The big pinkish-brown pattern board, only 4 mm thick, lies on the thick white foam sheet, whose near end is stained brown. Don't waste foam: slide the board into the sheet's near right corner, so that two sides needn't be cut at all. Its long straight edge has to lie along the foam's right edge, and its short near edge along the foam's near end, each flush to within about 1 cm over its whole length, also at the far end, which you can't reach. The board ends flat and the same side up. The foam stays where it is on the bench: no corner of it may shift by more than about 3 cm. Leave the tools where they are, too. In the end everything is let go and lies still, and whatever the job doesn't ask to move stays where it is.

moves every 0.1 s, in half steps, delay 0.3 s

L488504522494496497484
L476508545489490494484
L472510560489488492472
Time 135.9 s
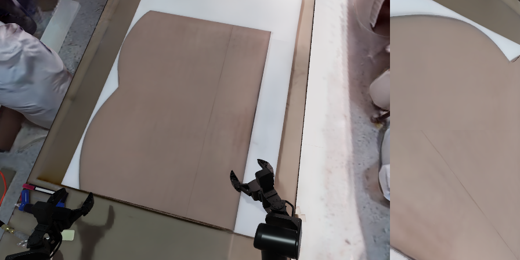C571 R540748298469559575592498539106e554735177 L378749276514558580599497484106e383731153

L473512564491490492479
L480512549493494495487
L480516547493494495480
L477526555493492495484
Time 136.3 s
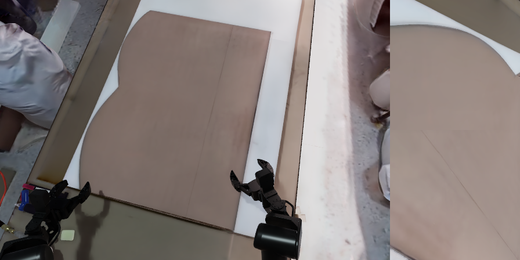C571 R540748298469559575592498539106e554735177 L373751284512563577599493491084e383727163

L479524551493492495488
L483528542493494495495
L484532536492494497500
L489534529492494497500
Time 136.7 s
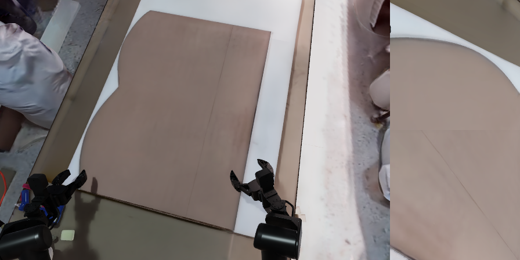C571 R540748298469559575592498539106e554735177 L368755295510567574599489497063e384721174

L494524525495496495500
L495520515
L498520510
L501520504
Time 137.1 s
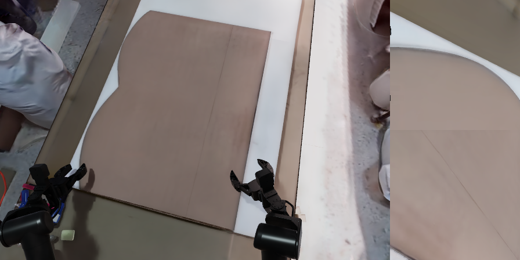C571 R540748298469559575592498539106e554735177 L364762301509570571599486502060e386715181

L501516504
L501514506
L503514505
L503516505
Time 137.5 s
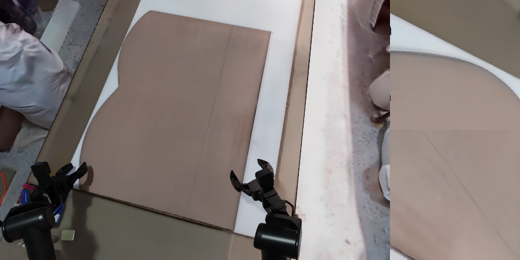C571 R540748298469559575592498539106e554735177 L363765303509570570599485503060e386713184

L501512504
L502506502
L502500500
hold
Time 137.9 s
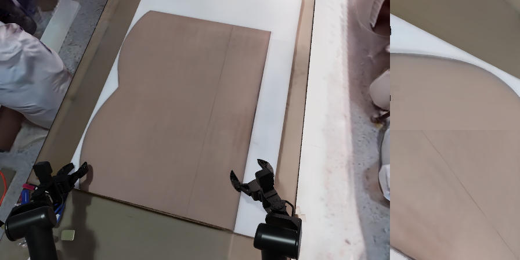C571 R540748298469559575592498539106e554735177 L363768304509570570599485503060e386712184

hold
hold
hold
L502506500
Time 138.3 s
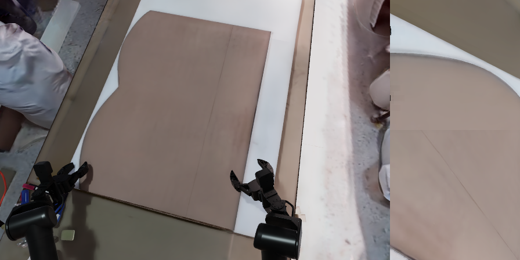C571 R540748298469559575592498539106e554735177 L363768304509570571599485502060e387712185

L502508500
L502510500
L502510502
L500512500
L500500500
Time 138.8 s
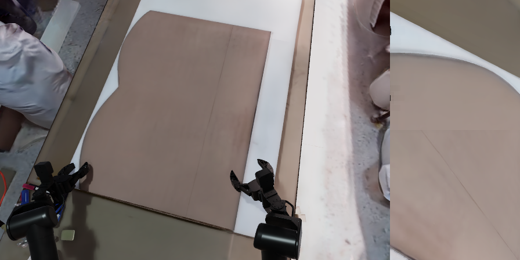C571 R540748298469559575592498539106e554735177 L363769304509570570599485502060e387712185

L500500500
hold
hold
hold
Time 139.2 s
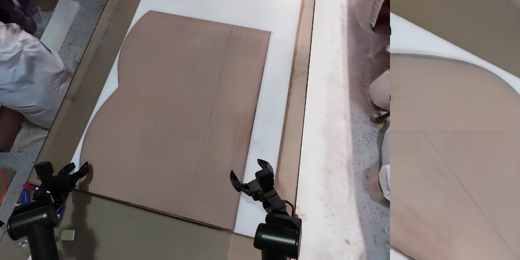C571 R540748298469559575592498539106e554735177 L363770304509570571599485502060e387712185

hold
R510498479506496487486 L509504495
R519498459515494472486 L518506491
R524502443516492466475 L529506485
R523506435514492468481 L534506479
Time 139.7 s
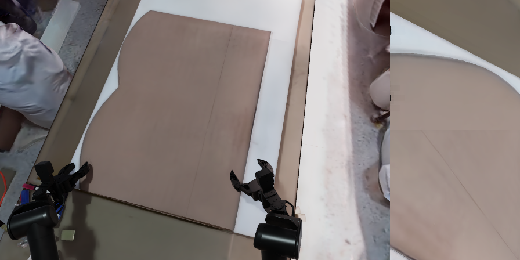C571 R540747297470558575592497539105e555735175 L363770304509570570599485502060e387712185

R528504432515492468475 L536506478
R530506430515492468483 L538506478
R522508451508496479489 L531506485
R520508451507496481483 L539506484
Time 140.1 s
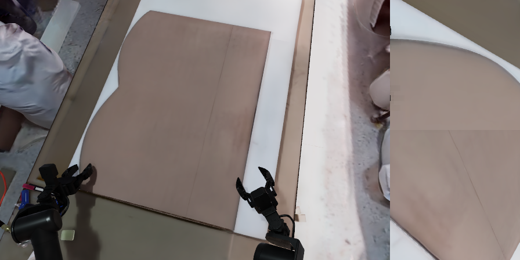C571 R545746287479555581586471542080e561737160 L368770302508570571599486503060e389717182

R528500442512494476486 L548506480
R526508443508496479489 L547506484e504522476
R526510443507496481483 L549506484e504520478
R529506438512494478485 L552506478
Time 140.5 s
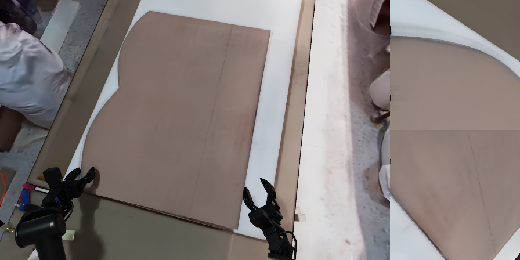C571 R549746276484550585578453542060e566736143 L371770298507570571599487504060e390721178

R531510438510496479489 L550506480
R529514436508498479488 L552506480
R529512434510496475491 L556506479
R527514436508496479493 L554506479501504496500
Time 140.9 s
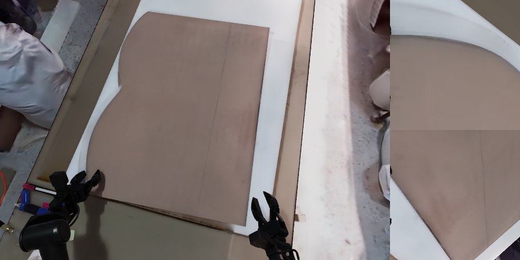C571 R555747265488545588568439540042e569731126 L378770295507570571599487504061e392725174

R529518436508496479500 L554504479501504494500e506518477
R530516432510496477500 L557506477e506516477
R529522436508496479500e509436437 L550506478
R529524436508496479500e513434445 L550506478
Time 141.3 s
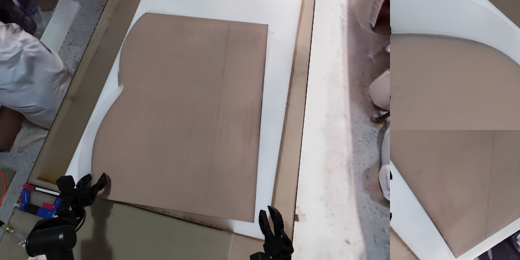C571 R560748253492539592556426536033e569722109 L385770291507570571599487504061e395729170

R530526432508494475500 L555506477
R526526440506496479500 L552506478
R526530440506496479500 L550506478e503510482
R525532437511494473500e508450475 L553506476e501510480
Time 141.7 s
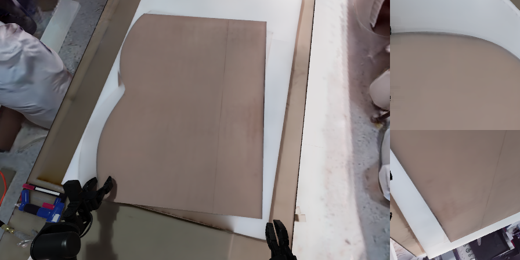C571 R565750241495532595542415531032e570711097 L391770288507570571599486504061e397732167

R521532447508496479500e513458484 L546506479
R512542451508494479500 L548506480
R510544451510494475500 L552506478
R509542459505496483500 L545506483e496504487
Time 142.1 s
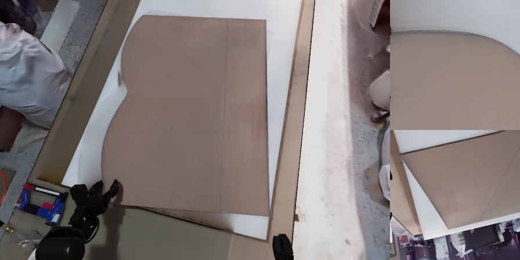C571 R570754230497525597526407525032e570702090 L398770284507569572599486504061e399735163

R504540474507496485500 L541506485e488502488
R501540482509496481500e508512512 L537506486
R498540486507496485500e510514514 L537506486
R495528491504496488500 L535506488
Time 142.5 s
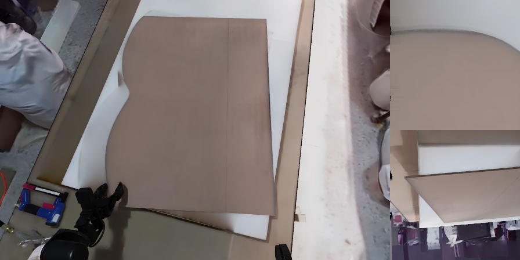C571 R572761222496518598510402519032e570699089 L403770281507569572599486504061e401736161

R496522497 L532506489e485498493
R496520501 L532506489e477496492
R495518503 L526506492
R497516504 L524506492
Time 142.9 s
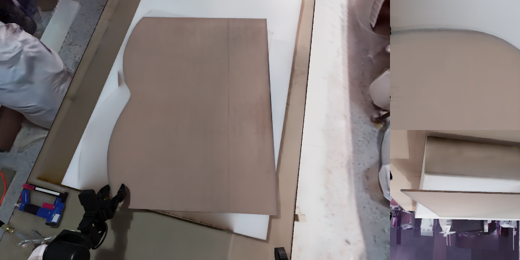C571 R572767219495514599500401514032e571702091 L406770280507569572599486504061e400737159

R498514502 L526504490
R496514501 L526504490e485496495
R496512501 L526506492e479494494
R498508502e509500508 L519506495
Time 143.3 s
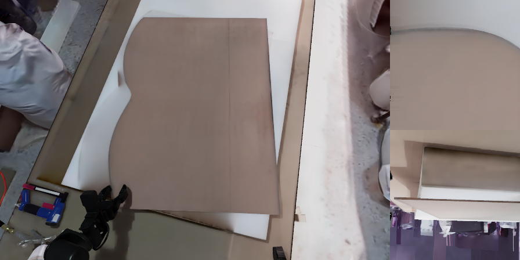C571 R571771219495514599499401514032e571704092 L407770279507569572599486504061e397736158

Re509498506 L519504495
L519504495
L519504495
L519504495
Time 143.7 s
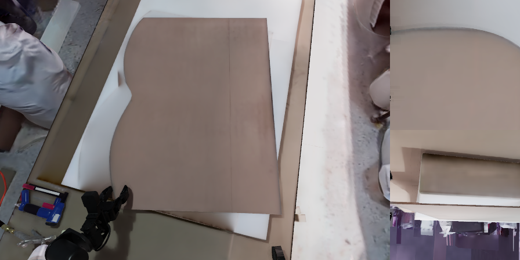C571 R571772220495514599499401514032e571705094 L408770278507570572599486504061e395736158

L519504495
L519504495
L519504495
R505500521 L511488498
R509502542500498500500 L504472499
R512500563 L505448493507510509493
R512500571502496500500 L506432489514514523493e455486488
R508496552 L504456488511510520495e457486489
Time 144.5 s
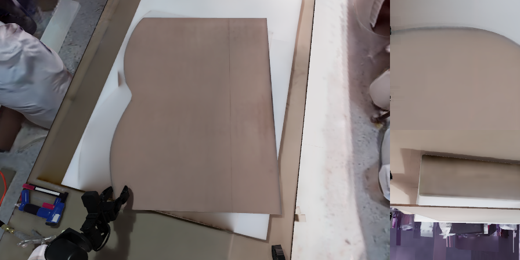C571 R571773222495515599499401515032e572706095 L409770278508570570599485503061e394735158

R508498552 L512470478509512518492
R509502564500496500500 L518468465511514520493
R506496562 L515472468509512520495
R506496562 L521478461511514522492
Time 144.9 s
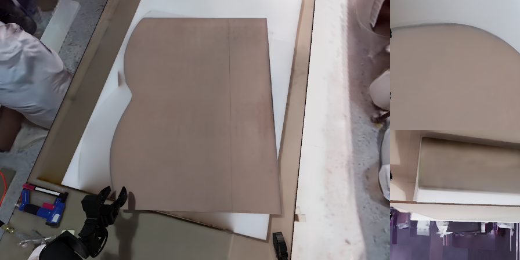C571 R573774233494514599499401514032e576711103 L410759276506566575600497495054e388733156

R505502568500496500500 L524476451514516525493e455486456
R503496553 L523486461509512518495
R503496545 L523492457509512520492
R498502546500496502500 L527486448514516527493
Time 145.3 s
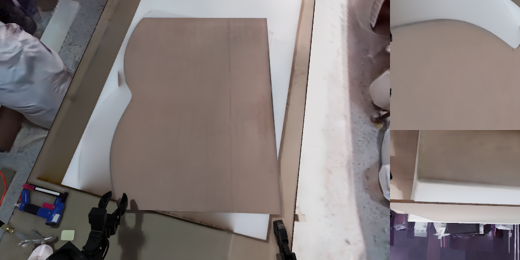C571 R575774245492514599499401514032e579716111 L414754269503561579598513486046e383732150

R498496534500496500468 L539490436513520529491
R500496514500498500468 L539496436513520529494
R498500502500500500477 L539500436515522529500
R498498502502500500492 L539504436513522529500
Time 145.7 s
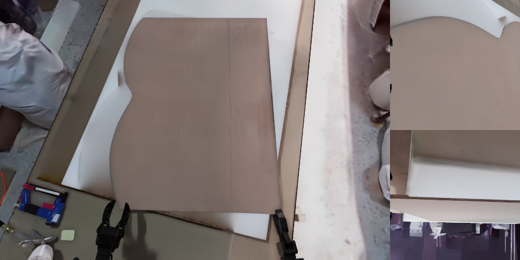C571 R576774254490514598499401514027e581719119 L419751259501554584593531479037e375729143

R498498502502500500492 L539510436513520529500
R498498502500500500492 L539510438513520529500
R496498485 L541518438511520528500
R493498468500502500492 L538516442513520529500
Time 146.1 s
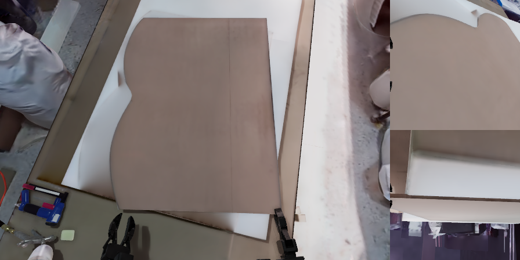C571 R576774255489514598499401514008e581719119 L425750248502544590580553472033e367723136

R491500448500504500492 L538520445513520529500
R494500436500506500492 L535524447513520529500
R495500430500508498492 L533528451511520528500
R496500426500508498492 L528534454511520528500
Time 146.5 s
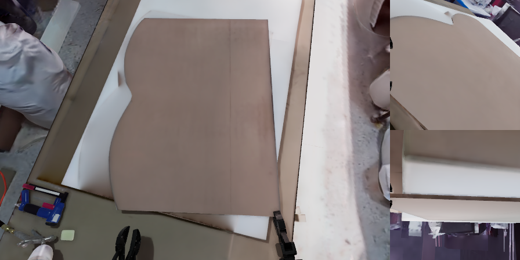C571 R574774251490514598499401514008e580718116 L432752236506534594563572470033e362718134

R500500451 L517522470507512517500
R502500452500506500492 L514526474507512517500
R498500439500506500492 L516526474512516524500
R502500452e491476470 L512528476505510517500
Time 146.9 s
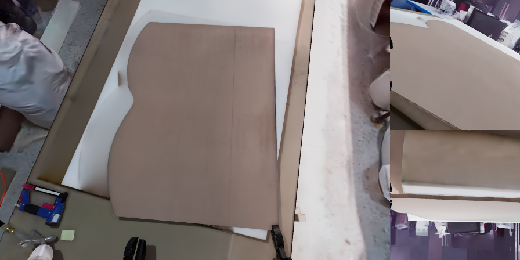C571 R571774238493514599500401514008e576714106 L438756228512527596544585471033e361716135

R501500458500506498492 L511528482507510517500
R498500453500506498492 L513526486512514522500
R499500459 L509532485507512517500
R501500468 L508528491507510517500
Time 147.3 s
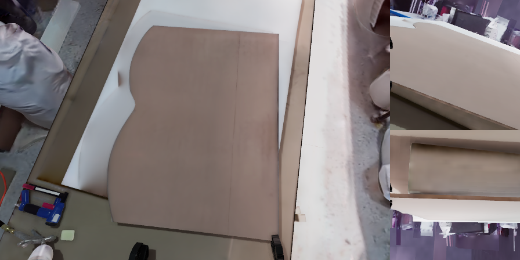C571 R570774229496514599500401514008e573711099 L441761223517522596530592474033e361716136

R501500470500504500492 L509524495509512518500
R501500472 L507528495507510517500
R503500482 L502518498506506511500
R506500491 L502514498505506509500
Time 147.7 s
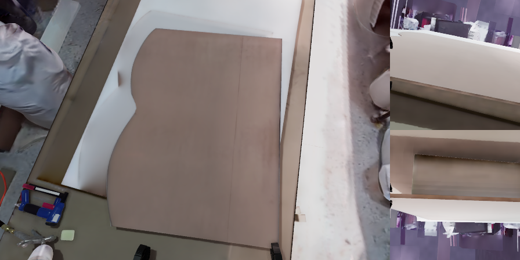C571 R569774222498514599500401514008e571708095 L443766221523518596514597479033e362717138

R505500495 L502512500505506509500
R505500497 L502514502504506511500
R505498497e510494502 L504514503506506511500
R505498497e510494502 L502514502506506511500
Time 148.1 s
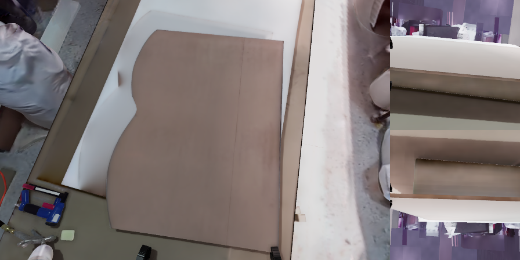C571 R569774219498514599501401514008e570706093 L443770220526516595505598483033e363718140

R506500499 L500512500505506509500
R506500499 L500506502
R506500499
R504500499
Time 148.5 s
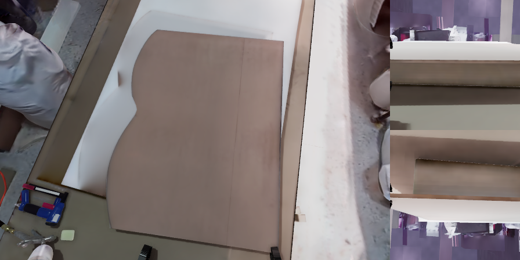C571 R569774219498514599501401514008e571706094 L444773220529514595497599487033e364718142

R504498499
R504498499
R504500499
R504500499
R504498499
R504498499 L503502519
R504500499 L506504539
R504500499 L506500562
R504498499 L506498572
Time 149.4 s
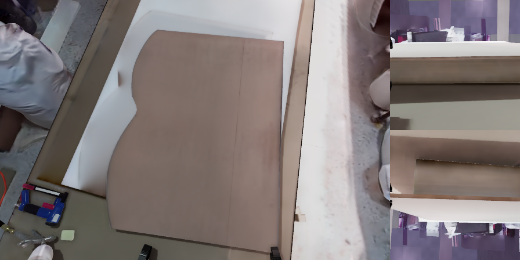C571 R569774219499514599501401514008e571706094 L444774221530514594495599487033e364718143

R504498499 L505494566
R504500499 L505494558
R504500501 L503498533500498500467
R504498501 L500498512502498500467
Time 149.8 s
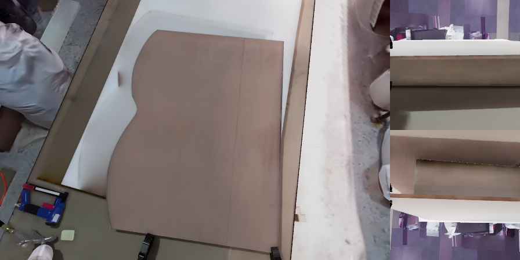C571 R569774219499514599501401514008e571705094 L446775232530514594495599487033e366719148

R504498501 L498500502500500500477
R504500499 L496504499498500500493
R504500501 L496504499498500500493
R504498501 L496504499498498500493
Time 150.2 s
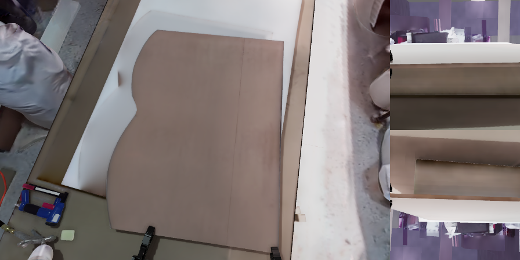C571 R569774219499514599501401514008e571705094 L447773238530513595496599488008e367720151

R504498501 L496504499
R504500501 L496504499
R504500501 L498504500
R504498501 L498504500
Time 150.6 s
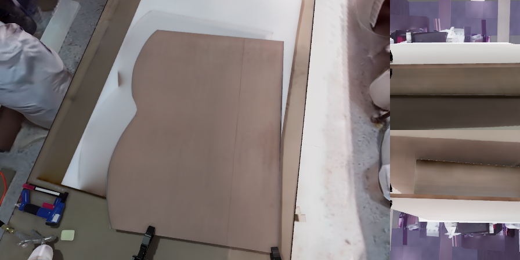C571 R569774219499514599501401514008e571706093 L447773238530513595496599488008e367720151

R492498501500504498492 L490504512500502500493
R481498503500506498492 L482502525500504500493
R466498507502508500492 L470502544500508502492
R460498510502508500492 L467502551500508502492
R468498507e495508503 L473502540
R474498508500504502492e507504507 L478502533500502502492
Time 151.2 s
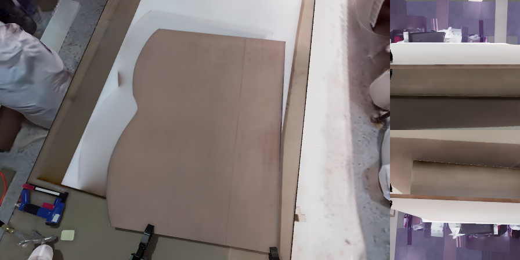C571 R567774219502514599500401514008e568707093 L445774240532513594497599488008e366718151

R474498508500504502492 L478502533500504502492
R472498508 L478502533
R477498506500502500492 L481502527500502502492
R483498505 L485502520
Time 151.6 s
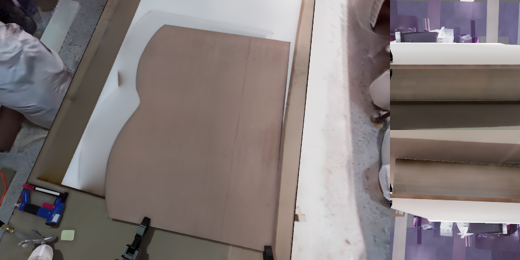C571 R562774220507514599501401514008e566709093 L441774247537513592496599488008e363714153

R485498504500502500492e512502510 L487502518500502502492
R485498504e516502511 L487502518
R483498503 L487502520
R485498506502500500492 L487502518500502502493
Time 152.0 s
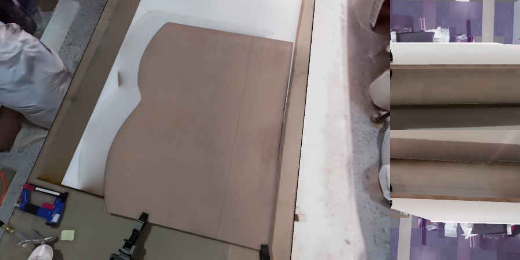C571 R559774221509514599501401514008e564711093 L439774251539513591496599488008e362713154

R483498505 L487502520
R487498504 L489502514
R492498501e509500506 L492502509
R494498501e509498506 L493502507
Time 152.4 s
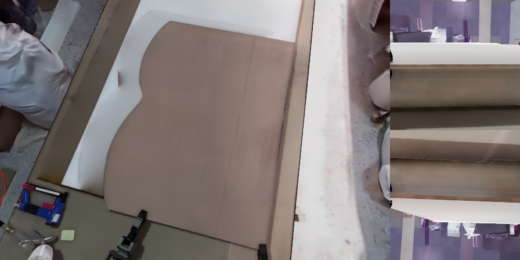C571 R557774222511514598502401514008e565711094 L438773254540513591495599488008e362712155

R494498501 L493502507
R494498501 L493502507
R494498501 L493502505
R494498501 L493502505
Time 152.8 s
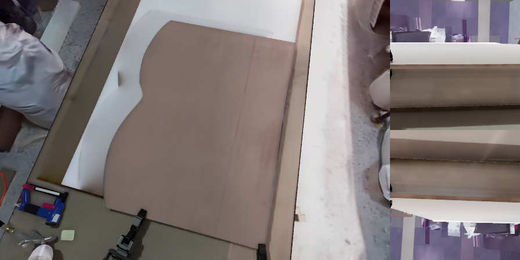C571 R557774222511514598502401514008e565712094 L437774254540513590495599488008e362711155

R494498501 L493502505
R494498501500500500516 L493502505500500502517
R494498501500500500516 L493502505500500502517
R494498501500500500514 L495500505502500502514
R496500501500500502506 L502492502504500501505
L504494501
L506496501
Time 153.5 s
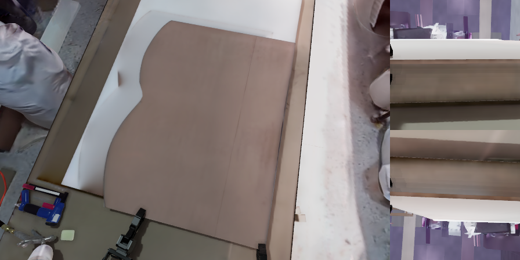C571 R556774222511514598501401514019e565712094 L436775255540515591494599487020e362711156

L506496501
hold
hold
hold
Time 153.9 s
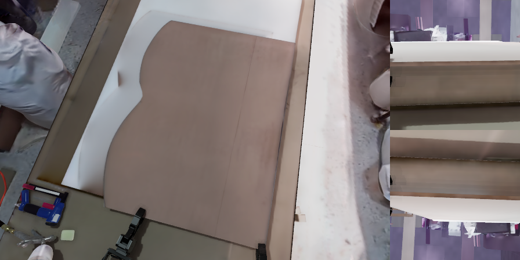C571 R556774222511514598502401514023e565712094 L436774255540514591494599488023e362711155

R486502486502502514500 L496500477492498485500
R472502471503504531500 L493502454487496471500
R466504460502504537500 L487506443483494467500
R468504460502504535500e508478489 L489506445483494469500
R482504475501502520500e516486499 L491504466491498482500
R489502492501502520477 L496502489491498480477
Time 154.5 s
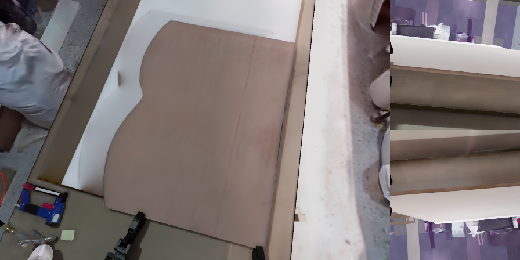C571 R552774219511514598517402512023e564711093 L436774250540513591508598482023e360710152

R498500500503504531477 L496502501485494471477
R505498507504506535485 L495502507483494467485
R511500510502506535500 L496500512485494467500
R508498513502504535500e522500514 L496502513485494469500
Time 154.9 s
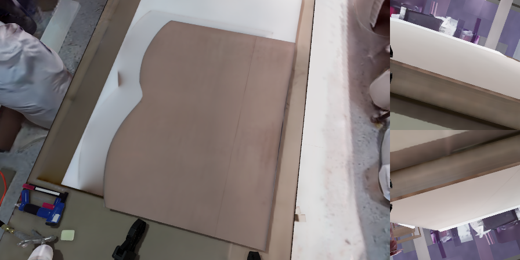C571 R549775215511515598537408510008e565708092 L435774244540514590527593473008e358709148

R508498513505504533500e524502516 L502500512485494467500
R506498513504502523500 L502502512489496478500
R506500511502502512500 L502504512494498489500
R506500515 L501500516
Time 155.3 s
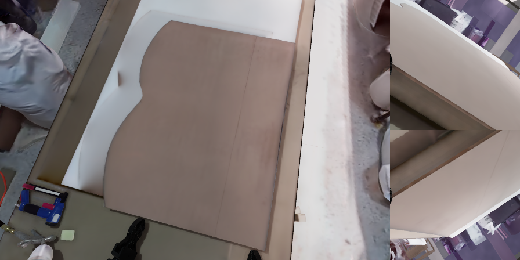C571 R549775217510516598562421506000e567709093 L435774246540515590549579465000e358709148

R507500517 L501496520
R509500518 L502496523
R509498518 L500496522
R507498517 L500496522
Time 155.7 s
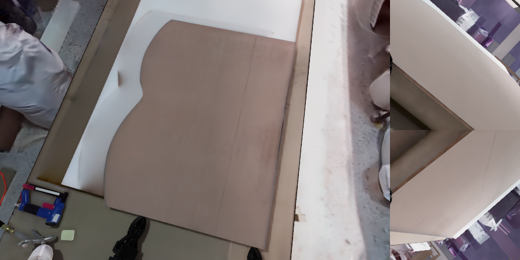C571 R550775219510516598569427505000e568710095 L436775248540516590556574462000e359711149

R506498511 L499496516
R506498511 L499494516
R508498513 L501494518
R508498513 L499494518
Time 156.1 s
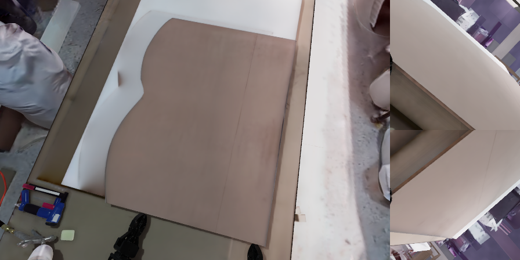C571 R550775222510516598569427505000e568711096 L437775251540516590556573462000e360712150

R507498509 L498496512
R505500505 L499496508
R506500503 L497494508
R506498503 L497494506
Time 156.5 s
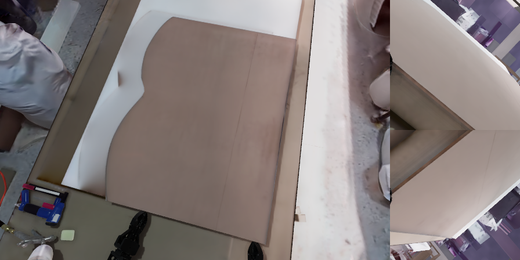C571 R551775224510516598569428505000e568712097 L437775253540516590556573462000e361712151

R504498503 L497494506
R504498503 L497494506
R504498501 L497494506
R504498501 L497496504
L497498504
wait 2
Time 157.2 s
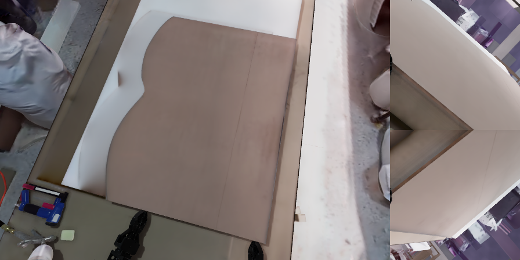C571 R551775224510516598568427505000e568713097 L437775254540516590556574462000e361712151

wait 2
R501500504 L501500504
R503502509 L503500509
R502500512 L504500511
R504502513 L504500511
R501502508 L503500507
R499502504
hold
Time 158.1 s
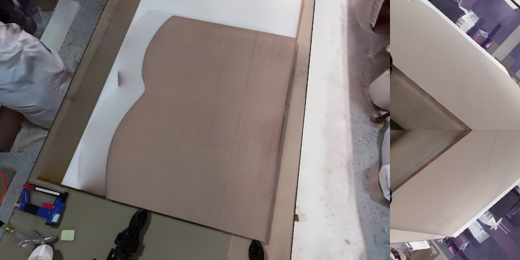C571 R552775226510515598568427504000e569713098 L437774256540515590556574463000e361712152

hold
R495498483 L497498481
R490496466 L492496464
R486476451498500500515 L489482445498500500515
R481456444498500500515 L488466437498500500515
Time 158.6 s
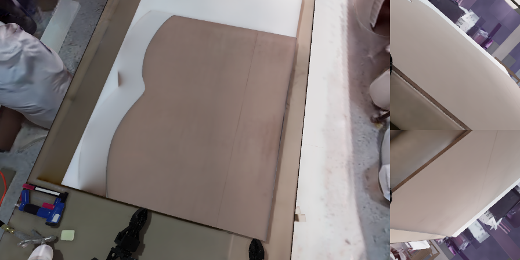C571 R552775226510515598568427504000e569713098 L437773256540515590556574463000e361712152

R486434451500500500540 L493442446498502500540
R490426460498500502540 L493432454496502501540
R494424473498500500540 L497426469498502500540
R495426479498500500540 L499428480500500500540
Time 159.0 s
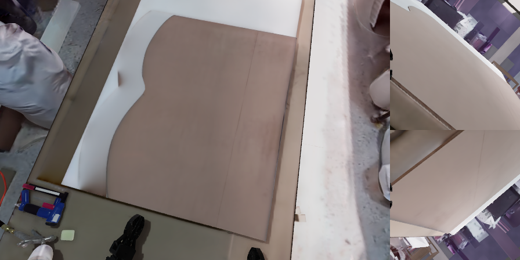C571 R549767218510515598568427504014e568705092 L434766248539514591557574464014e356707146

R498458488500500500532 L500462488498500500532
R499488494500500500520 L502490490498502500520
R498502498500500500508 L499508492498500500508
L501506494
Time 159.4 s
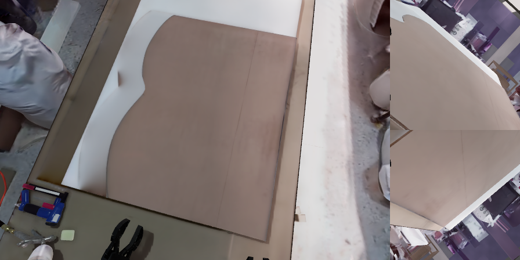C571 R548753213510516598568427505065e569693086 L433752243539514591557574464065e351698141

L503508492
L503508492
L503508494
L501506496
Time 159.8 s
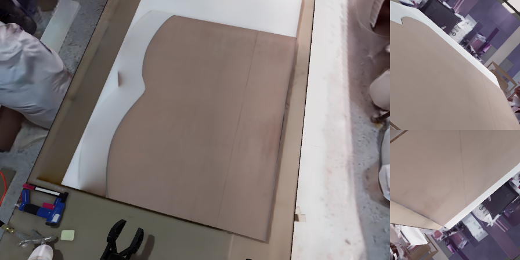C571 R548752213510516598568426504079e569692085 L433751243539514591557574464079e350697141

hold
hold
hold
hold
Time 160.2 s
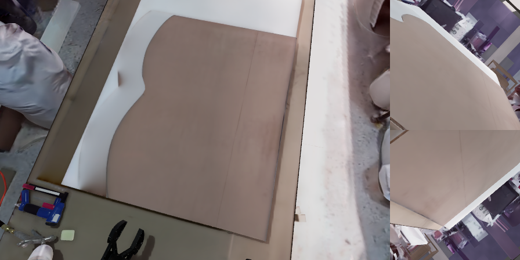C571 R548752213510516598568427504079e569692085 L434751242540515591557574463079e350697141

hold
hold
hold
hold
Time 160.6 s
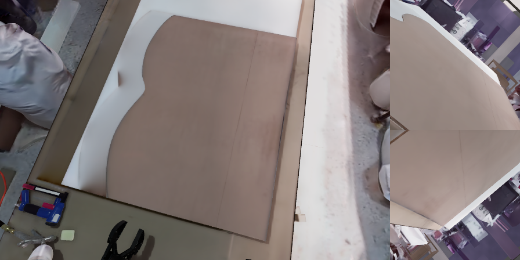C571 R548752212510516598568427504079e569692085 L433752242540515591557574463079e350697140

hold
hold
hold
hold
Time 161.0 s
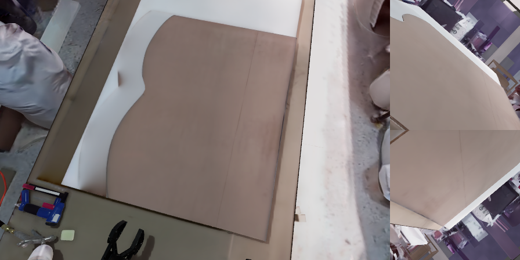C571 R548752212510516598568427504079e569692085 L433752242540515591557574463079e350697140

hold
hold
hold
hold
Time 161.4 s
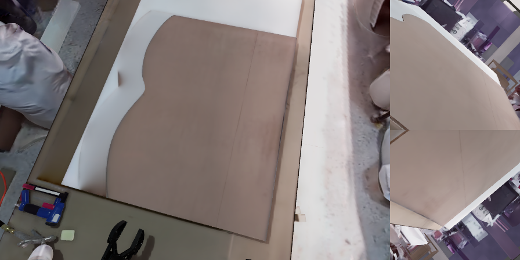C571 R548752212510516598568427504079e569692085 L433752242540515591557574463079e350697140

done
